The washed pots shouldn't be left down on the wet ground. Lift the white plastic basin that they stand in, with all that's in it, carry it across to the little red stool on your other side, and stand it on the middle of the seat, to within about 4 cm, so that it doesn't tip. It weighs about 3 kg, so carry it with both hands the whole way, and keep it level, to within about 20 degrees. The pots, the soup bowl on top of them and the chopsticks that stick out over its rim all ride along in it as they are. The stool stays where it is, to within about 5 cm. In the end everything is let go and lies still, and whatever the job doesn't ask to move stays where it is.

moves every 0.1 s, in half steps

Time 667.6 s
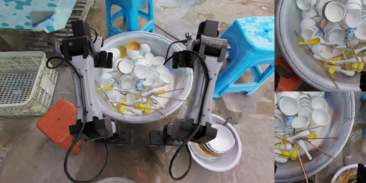C562 R551632356499587550600501501094 L454634356502587548600500497094

R512508486500502500470 L518504497500504500470
R526518471500506502470 L537510492500506498470
R541526453502510502484 L559516486502510498484
R545520442508508501500 L572512484504512497500
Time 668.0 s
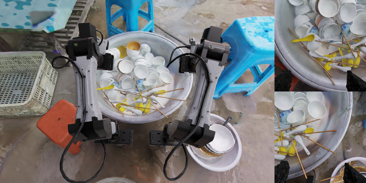C562 R557638351501589546600502494065 L461638355507589545600497491064

R541514443512506502500 L570504484510510498500
R540514445512504502500 L567502487510508498500
R538520449511502502500 L563506490510506498500
R537522451511500502500 L561508492510506498500
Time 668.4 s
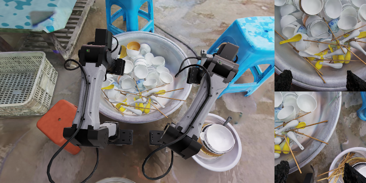C562 R566643340504588547599504484065 L474641351512589544598496481064

R537522451510500500500 L563508492510506498500
R537522451512500500500 L564508494510508498500
R535520454512498500500 L562506494510506496500
R535522454512498500500 L564506494510506496500
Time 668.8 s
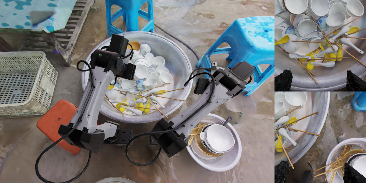C562 R575648329507588547597506475065 L485645349517589542596495472064

R535522454512498500500 L566506493509508494500
R533524454512498500500 L566506493511508494500
R533524454514498498500 L568506493511508494500
R533524456512500498500 L570506493511508494500
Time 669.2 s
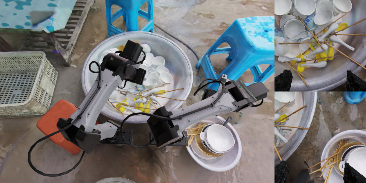C562 R583654319510587548594507467065 L497649345523589540593493463064

R536526458512500500500 L572502492511508494500
R540528459512500500500 L572506494509508492500
R541532457512502500500 L576510494507510493500
R540532459512502500500 L578514493505510495500
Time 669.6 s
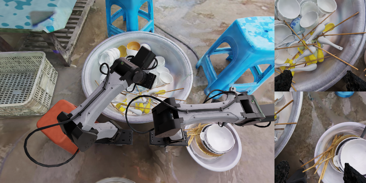C562 R590660309513586549591509460065 L509651341529588538588491454064

R540530459512504500500 L582516493505510495500
R542530461512504500500 L584516490505510495500
R540530461512506500500 L582514491505510495500
R539530463512506500500 L583514488505510495500
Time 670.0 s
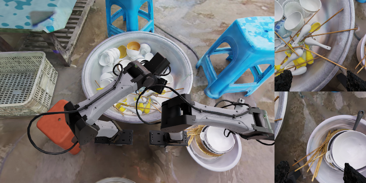C562 R598665300515586549588511453065 L522654337534588534583489446064

R539530463512506498500 L585514488505510493500
R539528463512508498500 L585512486507510493500
R539530463512508500500 L585510486507510493500
R539530463512510500500 L587510486507510493500
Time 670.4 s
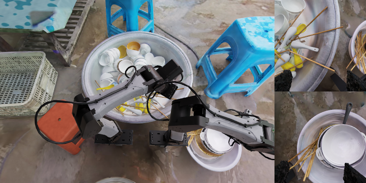C562 R605671291519585549584512447065 L535658333538588530578488438064

R537530466512510500500 L587510486505510491500
R539530465514510498500 L591508485507510491500
R539530465514510498500 L593502487506510489500
R539530465514510498500 L595498486506510487500
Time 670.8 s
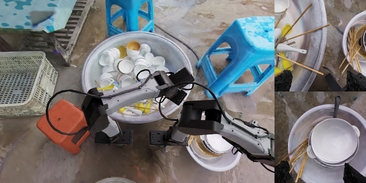C562 R611678284522584549579514441065 L546664328539588525572487432064

R541528465512512498500 L597498488506512485500
R542526463512512498500 L599502486506512485500
R544524462512512496500 L599504484506514485500
R548524460512514496500 L600510481504514485500
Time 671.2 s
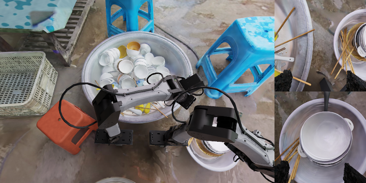C562 R615685276523584549575517436065 L558669324543588523567486427064

R552522457511514494500 L598514482502516486500
R554520457511514494500 L598516482502516486500
R552522457511516494500 L595526484502516486500
R550524457511516494500 L593532485501518484500
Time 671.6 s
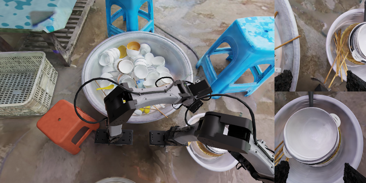C562 R621692269527583549570518431065 L568677322545587520563485423064

R548524460512516496500 L589536485499520484500
R548526460512516496500 L585542488499520484500
R546528460512516496500 L579550489500522486500
R542528463512516496500 L575552490500522486500
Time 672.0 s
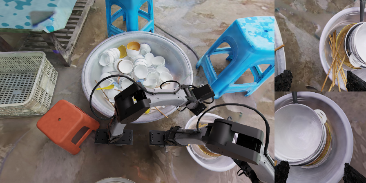C562 R627699262530583548566518427065 L577687322548587516557483420064

R541530467512516496500 L570560493500520488500
R541532469512514496500 L564566495500518488500
R540532473512512496500 L558568496500518488500
R539534475512512496500 L551574500500516490500
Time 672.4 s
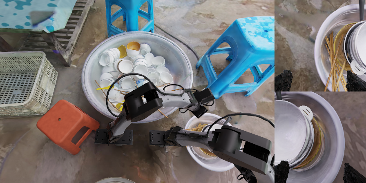C562 R631706256532582547562519424065 L584699322550586512552481416064

R535536478512510496500 L545578503500514490500
R533536480512510496500 L539582504501512492500
R532540487512508496500 L535582504501512492500
R529538491512506496500 L531572505501510492500
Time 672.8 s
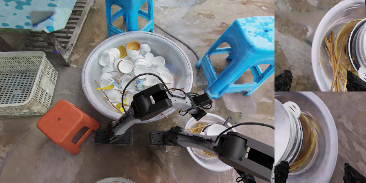C562 R634714253534582547559520422065 L588712322551585509548480414064

R528534495510506496500 L528562508501508492500
R526526498509506494500 L524550508501506492500
R524520500509504494500 L521542507501506494500
R521518503510504496500 L519534505501504494500
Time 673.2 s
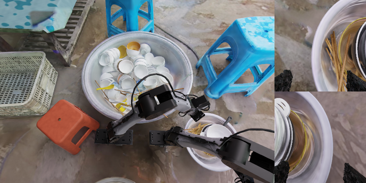C562 R636720252535582546558519421065 L590720323552585509547480414064

R515518508512502498500 L519530503499504494500
R514514510512502498500 L519524503499504494500
R516510510510502498500 L517522503499504494500
R516510510510502498500 L517520503499504494500
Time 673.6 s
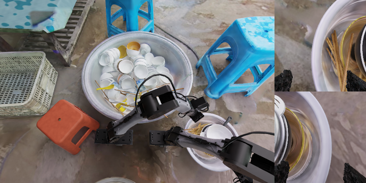C562 R637723252535582546558519421065 L590724323553585508546480414064

R514512510510502498500 L519520505501504494500
R512512510510502498500 L517518505501504496500
R512506510512502498500 L517512503
R510502513512502500500 L517506503501504496500
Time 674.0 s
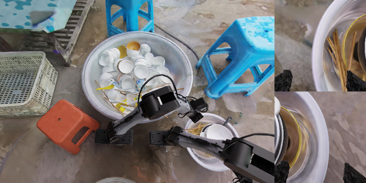C562 R637724251536581545558518421065 L590726323552585508546480414064

R508500513512502500500 L519500505501504494500
R506498513512502500500 L519498505501504494500
R508498513512502500500 L519498505501504494500
R506498513512502500500 L517500505501504494500
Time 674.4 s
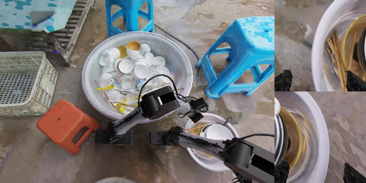C562 R638725252537581546558519421065 L591726323553584508546480413064

R506498511510502500500 L515498504
R502498510506500501500 L511498504
R499498508 L509496503
R497498507 L504496501
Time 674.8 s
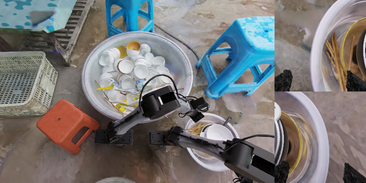C562 R639724252538579548557521421065 L592726323555583508544479413064

R495500507
R495502505
R496502503
hold
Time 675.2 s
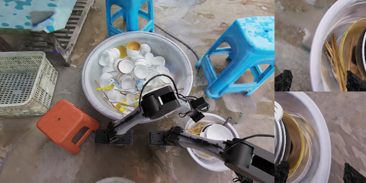C562 R638724253537579549557522421065 L593726323555583508544479413064

hold
hold
R505518505 L504518501
R512534510 L512536502
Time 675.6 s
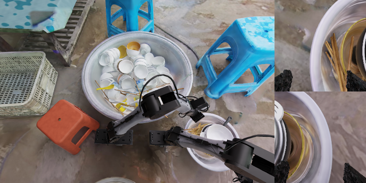C562 R638725254536579550557523421065 L593727324555583508544479413064

R519558515 L521560505
R527570514 L525574506
R527548502495502493500 L519550503
R530544495494504491500 L519542503
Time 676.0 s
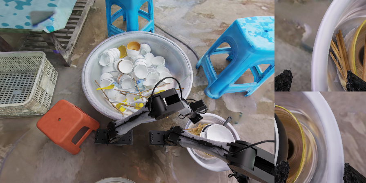C562 R639736258532579552557527423065 L594739324553585507544479413064

R531538491492504489500 L523532504
R529542493494504491500 L527534506
R524532496494502491500 L516528501
R523526494494502491500 L512526498
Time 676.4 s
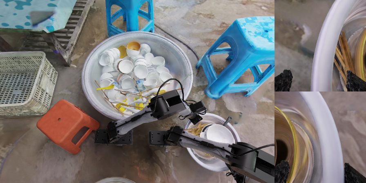C562 R640742259533579551556527422065 L597744325554584507544479413064

R525520492494502491500 L514520500
R523520492494502491500 L516518499
R519520495495500493500 L512518498
R517518495495500493500 L508520497
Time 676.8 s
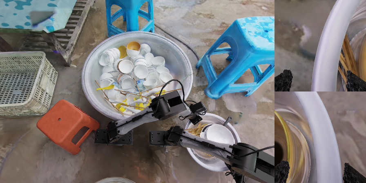C562 R641745260534579551557526422065 L598747325554584507544479413064

R519514493494500491500 L508514499
R517514491494502491500 L508514499
R517514491495502493500 L510514498
R517512493495502493500 L510512496
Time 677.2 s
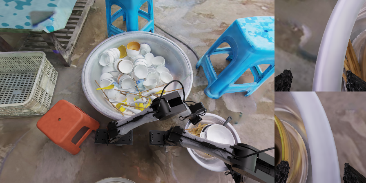C562 R642747260534579551557526422065 L599750325555583507544479413064

R515508493495500493460 L506510497500498500460
R515504491495500493460 L503504495500498500460
R511504494495500495460 L504502497500498500460
R502506500498500498475 L492508511503496504474
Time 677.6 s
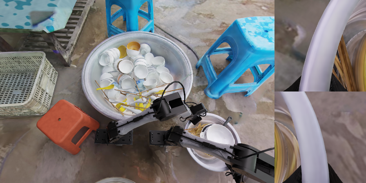C562 R644748258536579549557523421021 L600750323556583506546474415021

R500506502500500498480 L491508510507502505479
R500506502500500498480 L491508510509506505480
R500506502500500498480 L493508507509506505480
R498506502 L493508507509506505490
R498506502 L493508507507506505490
R498506502 L493508507507506505490
R498506502 L493506507507506505490
R498504502 L493506505507506505490
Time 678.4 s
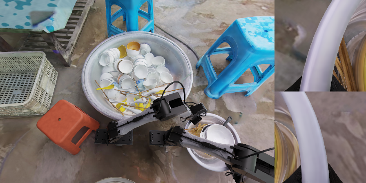C562 R644748258536579549557523421021 L601750324556583506547474415020

R498506502 L493506505507506505490
R498506502 L493506505507506505490
R498506502 L493506505507506503490
R498506502 L493506505507506503490
R498506502 L493506505507506503490
R498506502 L493506505507506503490
R498504502 L493506505507506503490
R498506502 L493506505507506503490
R498506502 L495506505507506503490
R500496502 L493498505507506503490
R498488502 L495490505507506503490
R503464506 L497466507507506503490
R505440507 L499442508507504503490
R519410517500496498490 L506412513507502503490
R533380525500494498490 L515380520507500503490
R559356539499490496490 L531356525504496501490
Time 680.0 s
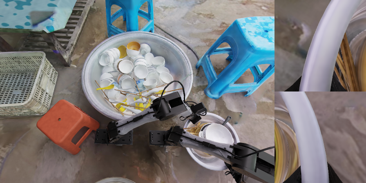C562 R641748260531582549555526421021 L598750326551586507546480414020

R566358534500490488490 L538356520501494496490
R577358522503494479490 L548356508500492486490
R580358507503498471490 L560358496498494476490
R582358495505500469490 L563358492498494474490
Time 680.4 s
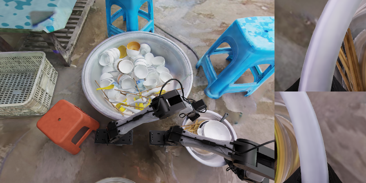C562 R639747265523585548556529423021 L595750329544589508548484414020

R582358493505500467490 L563358490498494474490
R582358493505500467490 L563358490498494474490
R582360493507500466490 L563360492500494474490
R582364493506500464490 L566364493499494472490
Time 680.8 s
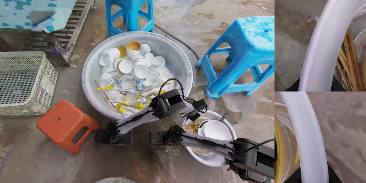C562 R640745265520586548556530423021 L595747329542590508550484415020

R582370493508502462490 L568372495501496469490
R597360510508498464490 L576360508501494471490
R583384513507498468490 L567380511502494475490
R590394532508496472490 L565388524501490480490
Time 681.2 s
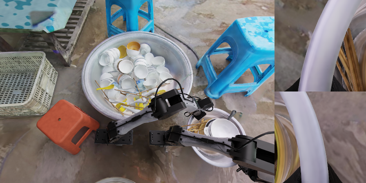C562 R647733265525583549559527424021 L602737329548587510550483415020

R593406545506492477490 L560396535501486484490
R578426540505494481490 L546414531498488488490
R566442530503496481490 L538432524498490486490
R549460516503498483490 L531454517498492486490
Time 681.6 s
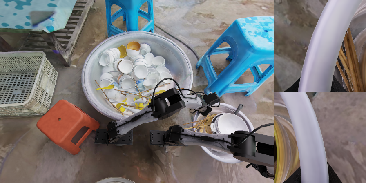C562 R655725272525581552563527427021 L607728333549586515553484417020

R539472506500500486490 L526466508494494489490
R536474498500500486490 L525470504494496489490
R536476498500500486490 L525472504494496489490
R536478496499500484490 L525476502494496487490
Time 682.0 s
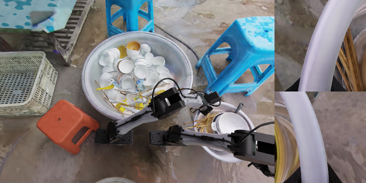C562 R656724272524582552563528428021 L607727334548587514554484417020

R534480496499502484490 L525478502496496487490
R534482494499502484490 L525480502496496487490
R534482494499502484490 L525480502496496487490
R534482494499502484490 L525480502496496487490
R532484495499502484490 L523480502496496487490
R532484495500502486490 L523480502496498488490
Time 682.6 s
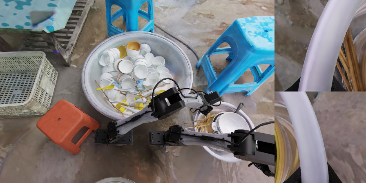C562 R657724273525581553564527428021 L607726334548587515555484418020

R529486493500502486490 L523482502496498488490
R525486492500502488490 L521484503496500488490
R521490490498502490490 L514490500497500492490
R515494491496500490490 L510496498497500494490
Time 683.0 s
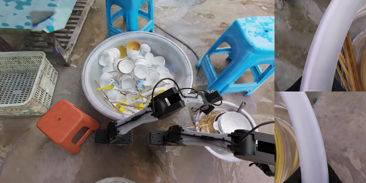C562 R659722273527580554564527428021 L609724334551585515555482418020

R513496490495500493490 L506498497
R511498490495500495490 L504500497
R509498490495500495490 L504500497
R509498490495500495490
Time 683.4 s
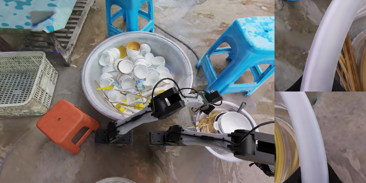C562 R659722273528579554564527428021 L610724334551585515555481419020

R507498491495500495490
R507498491495500495490
R507498493
R505498493
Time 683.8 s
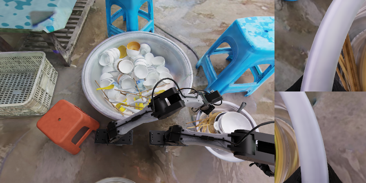C562 R659722273528579554564526428021 L610724334552584515555480419020

R505498493
R505500493
R503500495
R503500495
R503500495
R501500496
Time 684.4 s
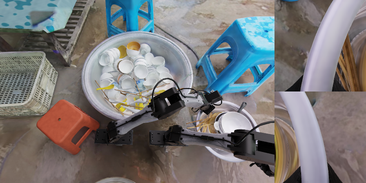C562 R660722273529579554564525428021 L610724334553584514555479419020

R501502496
R502502498 L496502501
R502504498 L496502501
R501504496 L496502501
R498494502 L495492507
R498484511 L492484515
R491458530 L488454536
R486434551 L481428556
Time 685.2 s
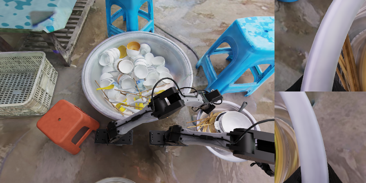C562 R659718273531580551563523426021 L611722335554584511554477419020

R478412577 L468402574
R475398595504494501490 L457380586507496505490
R467396607507490505490 L440366591509492507490
R467428581510490509490 L440388569514494510490
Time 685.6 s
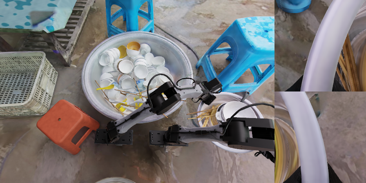C562 R659703284533581549566517427021 L610711345557582509554471421020

R456430576510490511490 L429382562514492512490
R448430578510488513490 L417380562512490514490
R441420585508486513490 L408372566512488514490
R450438565508488513490 L419392552511490514490
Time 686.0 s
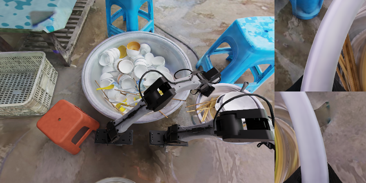C562 R655691294531581550568518429021 L604700353556582511557472423020

R446430580508484511490 L410386555512486512490
R444426588510482511490 L400380559512482512490
R433418596508478509490 L381376564510478513490
R444436576508480509490 L400396547510482511490
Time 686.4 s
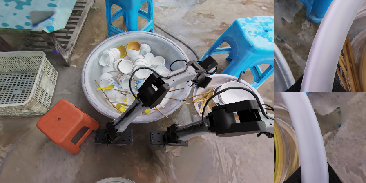C562 R649681305527581552571519433021 L595688361554583515561474425020

R440430581507478507490 L394392544510480511490
R443438574505478507490 L393404542510480509490
R439444573503478508490 L391412538508478509490
R439444573503478506490 L388416537508478509490
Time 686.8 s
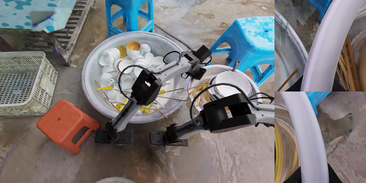C562 R642672315524580555575521437021 L584678368552583519566475429020

R433450572503478506490 L386422535505478507490
R431454570501478506490 L384428533505478507490
R430460564501478506490 L383436529505480507490
R425472561499480506490 L381446528504480510490
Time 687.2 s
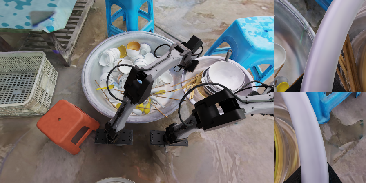C562 R633663326520579558580521443021 L572669375551582524570475433020

R420480558499480506490 L381454526502482510490
R420490556497482509490 L380462524502482510490
R418500554495482509490 L377470518500482512490
R416506554495480509490 L375478517500480512490
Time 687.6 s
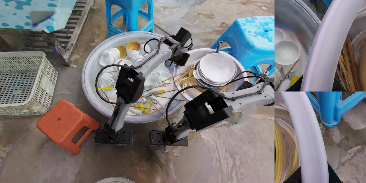C562 R623657335518578560583521448021 L559663381551582527574475437020

R417510550495480509490 L377482516500482512490
R419512548495480509490 L378484512500482510490
R419512548495482507490 L380486512500482510490
R421512548495482507490 L382488509499482508490
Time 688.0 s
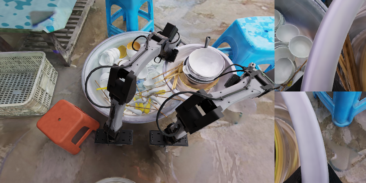C562 R611655343514579560585522452021 L544660385548582530577476441020

R419516548495480505490 L384490507499482508490
R421516550495480505490 L384492507499480508490
R425518549495480505490 L386494507499480508490
R427520549494478503490 L387496502499480506490
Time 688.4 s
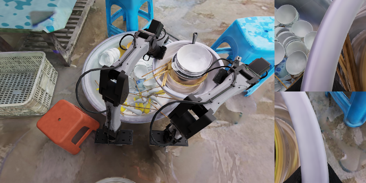C562 R598654350509579561588522458021 L529658388545583533581477446020

R427522549494478503490 L389500500499478506490
R429522546494478503490 L390500496499478506490
R429522546494478501490 L392502494499478504490
R429522546494478501490 L393502491499478504490
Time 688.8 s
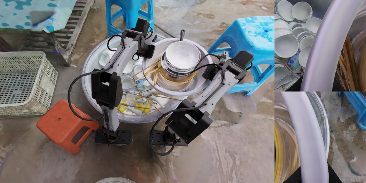C562 R585653357504579562591523465021 L514657389542583536585478453020

R430524544494478499490 L395504489499478504490
R430524544494476499490 L396504485498478502490
R430524544494476499490 L396506483498476502490
R432524544493476497490 L399508480496476503490
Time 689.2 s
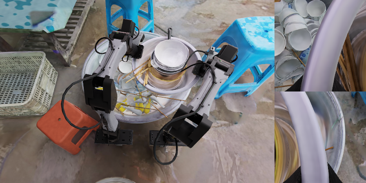C562 R573653362498578562593524473021 L499657388538583540589478461020

R430526544493474497490 L401508478496476503490
R430526544493474497490 L403508476496476501490
R430526542493474495490 L404512471496476501490
R428528542493474495490 L404512469496474501490
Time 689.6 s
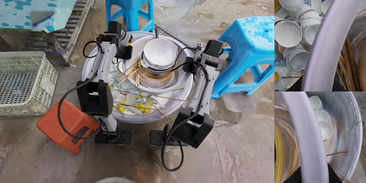C562 R561653368491578562595525483021 L484656386533583544593479470020

R428528542493472493490 L403514467496474499490
R430530544493472493490 L407516467496474499490
R429532546493472493490 L407518467496474499490
R427534549492470491490 L407518465496472499490
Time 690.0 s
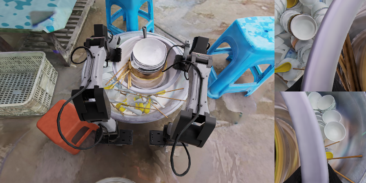C562 R548652371484578561597525493021 L470655381528583548596479479020

R426534553492470491490 L409520466496472499490
R422536555492468491490 L407522465496470499490
R418536558492468489490 L407524465495470497490
R421532560492468489490 L411522466495470497490
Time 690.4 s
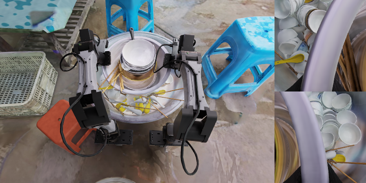C562 R534654375476578558596527504021 L456656376522584550598480491020

R421528560494468487490 L413518466497470494490
R419524560498468486490 L418516467499470494490
R420524556498470486490 L419516467501472494490
R418528554498470486490 L419518465501472494490
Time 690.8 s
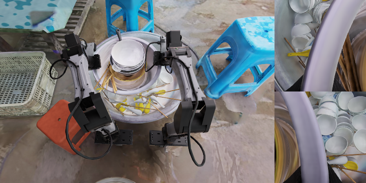C562 R521654380469578555595527516021 L443656371515584552598481503020

R416530554498470486490 L421520464499472494490
R415532553497470484490 L423522466499472494490
R415534551497470484490 L423522464499472494490
R413534549497470484490 L425524464501474494490
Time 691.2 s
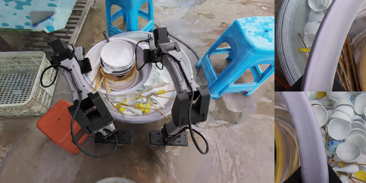C562 R507655384462578550592527527021 L430657365509584554597481515020

R412534547499472484490 L427522463501474494490
R412536543499472484490 L427524461501474494490
R412538541499474484490 L427524463501476494490
R411540539499474484490 L429526463499476494490
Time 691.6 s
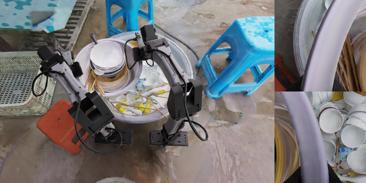C562 R492655386456577546588527539021 L419657359502583555594480526020

R411544535499474484490 L429530463499476494490
R410548531497476484490 L429532463499478494490
R410550529497478484490 L429534465499480492490
R407552526499480482490 L427538465499480492490
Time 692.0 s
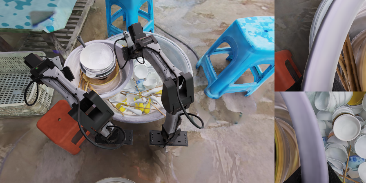C562 R478655388450577541583527549021 L408657351494583555591481538020

R408554521499480482490 L427542465499482492490
R410552521499482482490 L428540467501484492490
R412550517501484482490 L427538465501484492490
R411548513501484484490 L427536463503486493490
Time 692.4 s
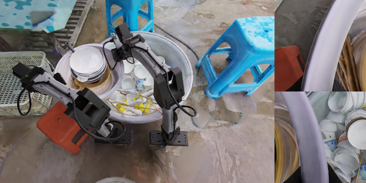C562 R463658387448578535578527557021 L398661344490584554586480547020

R412546508503486483490 L427532463503488493490
R411546501504486485490 L426530459503488495490
R410546495504488485490 L426530456503490495490
R411548490504488485490 L427532453503490495490
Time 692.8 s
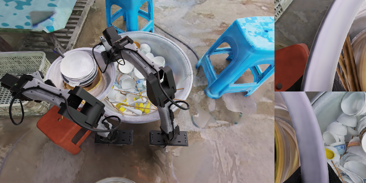C562 R450660384446578531573526563021 L388663336487584553582479553020

R411548486502488488490 L427534449501490496490
R412550480502488488490 L426534445501492496490
R415550476504490487490 L430534445501492496490
R418548471504490487490 L431536440504494497490
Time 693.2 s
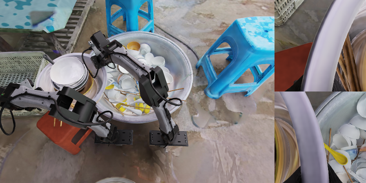C562 R437663378444578528570526567021 L378666327484584552579479558020

R419548467504492487490 L433536436504494497490
R423546466504492487490 L435536438504494497490
R425546462506494487490 L435536436
R426546459506494489490 L435536436504496497490
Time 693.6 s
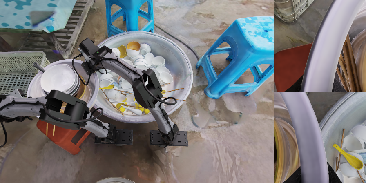C562 R426666369443579525567526570021 L369669316482584552576479561020

R428546457506494489490 L437538435
R430546455506494489490 L440538431504496497490
R431544453508494489490 L442540429504496497490
R435544452508496489490 L444540428506498497490
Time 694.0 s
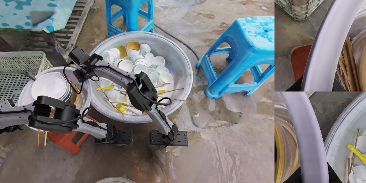C562 R416669360443579522565527571021 L360672305481584551575479563020

R437542450510496488490 L446540428506498497490
R439542449510496488490 L446540428506498497490
R444540455510496488490 L450540433506498497490
R459536472512498488490 L464534453506500497490
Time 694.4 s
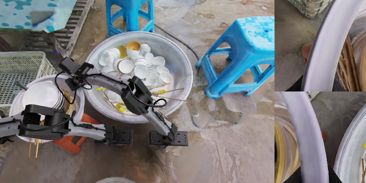C562 R407672349443579520564528572021 L352675293480584550574479564020

R466534479512498488490 L471534462508500497490
R471530486514500488490 L474532468508500497490
R474528492514500489490 L475530472508500497490
R480526499514500489490 L483528481508500497490
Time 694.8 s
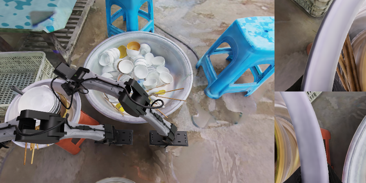C562 R403673344442579520563528572021 L349676288479584550574480565020

R486524502514500488490 L489520486507500495490
R489522506514498488490 L494512487507500495490
R491520508514500488490 L494506489507500495490
R493522509516498487490 L500506490507500495490
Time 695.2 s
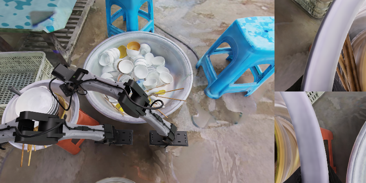C562 R402672342441579519563529572021 L347674286478584550574481564020

R497524509516498485490 L502508489507500493490
R499526508516498485490 L504508489509500492490
R502528510515498483490 L507508491509500490490
R502528514517498483490 L509512492509498490490
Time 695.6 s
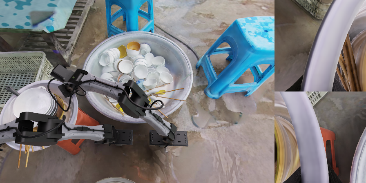C562 R401672341440578519563531572021 L346672285477584550574482564020

R505528517517498483490 L512516496509498490490
R507530519517498481490 L512518500510500488490
R507530519517498481490 L512520500510500488490
R507530519517498483490 L512518500508500489490
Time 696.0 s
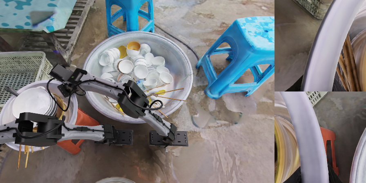C562 R401671341441578519562530572021 L346672284477584550574481565020

R507534519517500483490 L510518500509500490490
R509532517516500485490 L512514502507500493490
R510528521514500488490 L513508506507500493490
R512524522514500489490 L514500510507502495490
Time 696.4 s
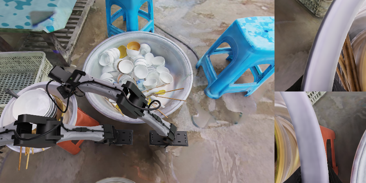C562 R400673340442579519562528573021 L346675283478584550573480565020

R512520524514500489490 L514498512507502495490
R512520522513500490490 L514498512505502495490
R511520518511500490490 L513500508503502495490
R508518513509500492490 L513502506
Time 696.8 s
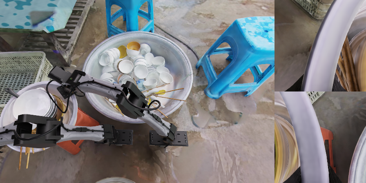C562 R400673340443580521563526574021 L346674284478582552573479564020

R508516511509500492490 L513502504
R508514509507500493490 L511502502
R507512507503500495490 L510502500
R505510503 L508500499
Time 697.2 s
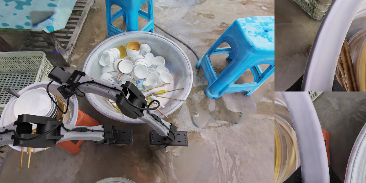C562 R400674341444580522562522575021 L346675285479582553573477564020

R505508503 L508500499
R504508501 L506498497
R504508501 L506498497
R504508501 L504496497
R504508501 L504496497
R504508501 L504496497
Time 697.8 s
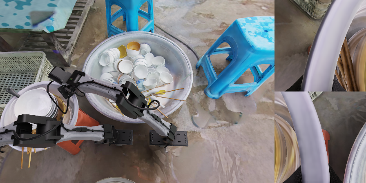C562 R400674341444580523562522575021 L346675285479582554573477564020

R504506501 L504496497
R504506501 L504498497
R504502501 L504496499
L504496499
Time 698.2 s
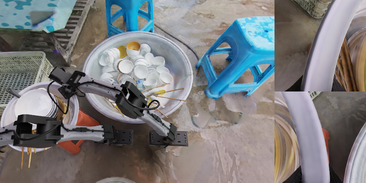C562 R401675341445580522562522575021 L347675284480582553573477564020

R503498504 L502496500
L502496500
L502496500
L502496500
L502496500
L502496500
L502496500
L502496500
R502504502 L502504500
R502512502500502498490 L502512500498498498490
R502528502497502496490 L502526500
R503540504 L502540500497498496490
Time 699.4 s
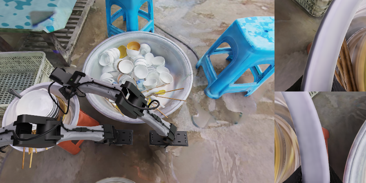C562 R401677341446581522562521575021 L348678284482583553573475564020

R500548502495502497490 L500546498495498497490
R494552503 L495546497494498501490
R490550504 L489544498
R487552504496502503490 L488544500494498503490
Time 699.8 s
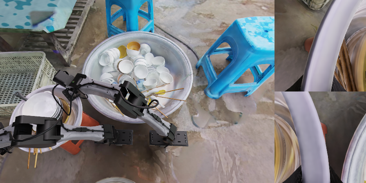C562 R403683341449583521563520575022 L349684284485584552572473564020

R485546505 L486536498495498505490
R488554502 L486546498492498503490
R488556502 L486548498494500503490
R488558500 L488552498494500501490
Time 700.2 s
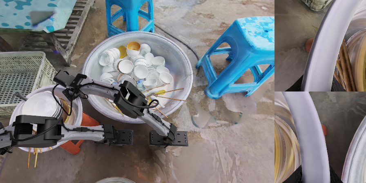C562 R403683341448583521562520576022 L349684284483584552572474565020

R490536500494504499490 L488532498494500501490
R490516500494504499490 L488512498494500501490
R490516500494504499490 L488512498494500501490
R490518500494504499490 L488512498494500501490
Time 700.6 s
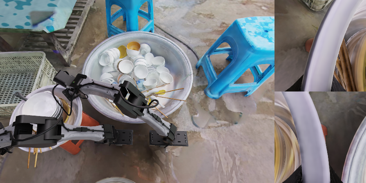C562 R403683341448582521562520576022 L349684284483584552571474565020

R490518500494504499490 L488512498494502501490
R490518500494504499490 L486512498494502501490
R492518499494504499490 L486512498494502501490
R492518499494504499490 L488512500494502501490
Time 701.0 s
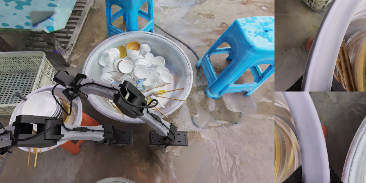C562 R402683342448583521562521576022 L349684284483584551571475565020

R492516499496504499490 L488512498
R493516497 L489514498
R493516497 L489514498
R495516497 L491514495
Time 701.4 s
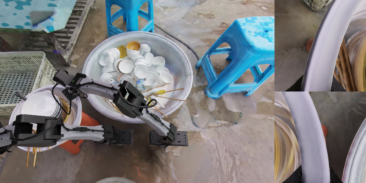C562 R402683342448583520562521575022 L348684285483585551572475565020

R495514497 L493514495
R495514497 L493514495
R497514496 L493514495
R497514496 L493514495
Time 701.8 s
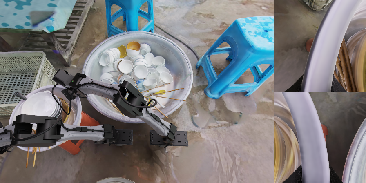C562 R402683342448583520563521575022 L348684285484585551572475565020

R497514496 L495512495
R497514496 L497512496
R498514498 L497510496
R498514498 L497510496
R498514498 L497510496
R498516498 L498508498
R498516498 L498508498
R498516498 L498506498
R498516498 L498506498
R498516498 L498506498
R498516498 L498506498
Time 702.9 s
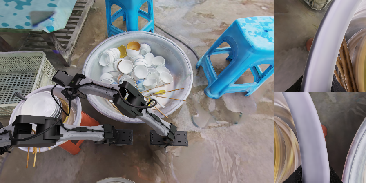C562 R402683342448583521563519575022 L348685284484585550572475565020

R498516498 L498504498
R498516498494502501490 L498504500
R498516500494502501490
R498516498494502501490
R498516498494502501490
R498516500494502501490
R498514500494502501540 L500500500500498502540
R498512498494502501540 L500498500500498502540
R501514494490502500534 L504498501502496498535
R523544468476496488505 L525504504505490483506
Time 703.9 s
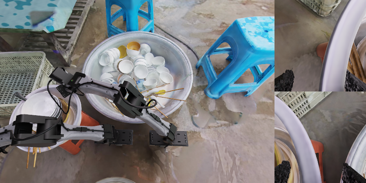C562 R397675348441574533564517575063 L343683283476584549578487561062

R533564452470494481500 L536510506508488474500
R536568445466492477500 L538510508508486472500
R539562443468492479500 L539502506510486472500
R541556441468492481500 L539494504512484474500
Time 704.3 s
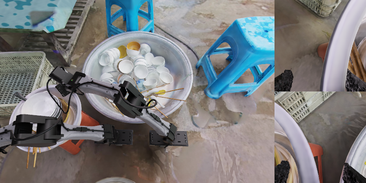C562 R396674349441572535564517575064 L343682283475584549579488560063

R546534438473492484500 L540470499519482479500
R552514433476494490500 L542448495524482484500
R561478429481494497500 L545420489531480489500
R561438429489496506500 L545402480535478490500
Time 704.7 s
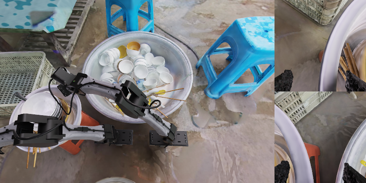C562 R400672350441570540566515573064 L342674283468579553580492560063

R552434433489496510500 L548416484534478486500
R541454430487494506500 L552438493533482480500
R533504430479490495500 L554476505528484471500
R531550430471488485500 L548500508525486466500
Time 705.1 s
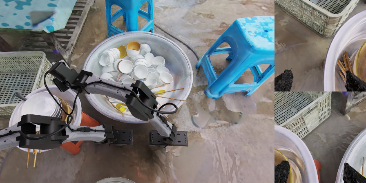C562 R402654350433557548567516573064 L342662280460571558579495561063

R531572432468486479500 L546512509520486462500
R531574432466486479500 L546514507520486462500
R531574430466486479500 L545516505518484463500
R531572432466486479500 L543518503518484463500
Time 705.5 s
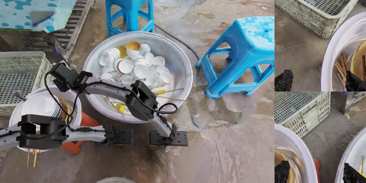C562 R402656349435559548567516572064 L343662281461570559579493561063

R528564435468486481500 L541518503516484463500
R525548441471486485500 L537516504515486467500
R522534450475486486500 L531514505512490472500
R518528463482488487500 L523512506509494478500
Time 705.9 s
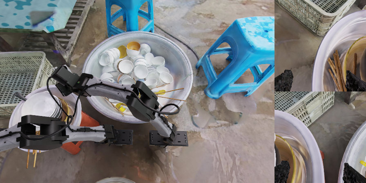C562 R404660344435564541566520573064 L347662281465571561575482564063

R514528473486490488500 L517510505506496485500
R511526482490494489500 L509510503503498491500
R508520489495496493500 L502510502
R506514497 L500508500
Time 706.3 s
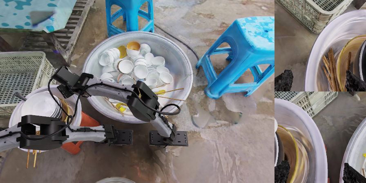C562 R406662342436569535564521574064 L349662281467572562573477565063

R502508500 L498508500
L498508500
R499498504 L498508500
R499498504 L498508500
R499498504 L498508498
L498508498
L498506500
R496498503 L498506500
R496498503 L498506500
R496496503 L498506498
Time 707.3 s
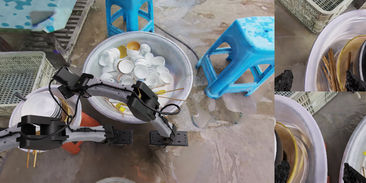C562 R406663341437569535564521574064 L349662281468572562573477565063

R496498503 L498506500
R496498503
R498498502
R498498502
R498498502
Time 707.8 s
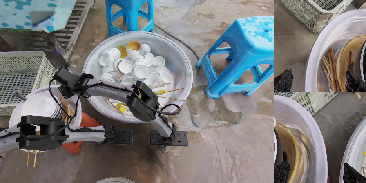C562 R406663341437569535564521574064 L348663281468572562573477565063

R498498502
hold
hold
hold
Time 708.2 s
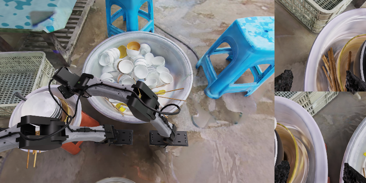C562 R406663341436569535564521574064 L349663281468572562572476565063

hold
hold
hold
hold
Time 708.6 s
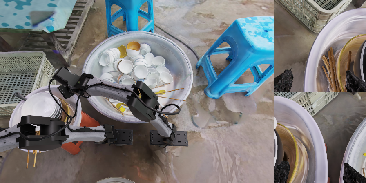C562 R406663341436569535564521574064 L349663281468572562573476565063

hold
hold
hold
hold
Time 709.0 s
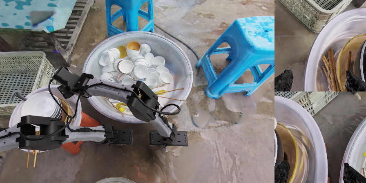C562 R406663341436569535564521574064 L349663281468572562573476565063

done
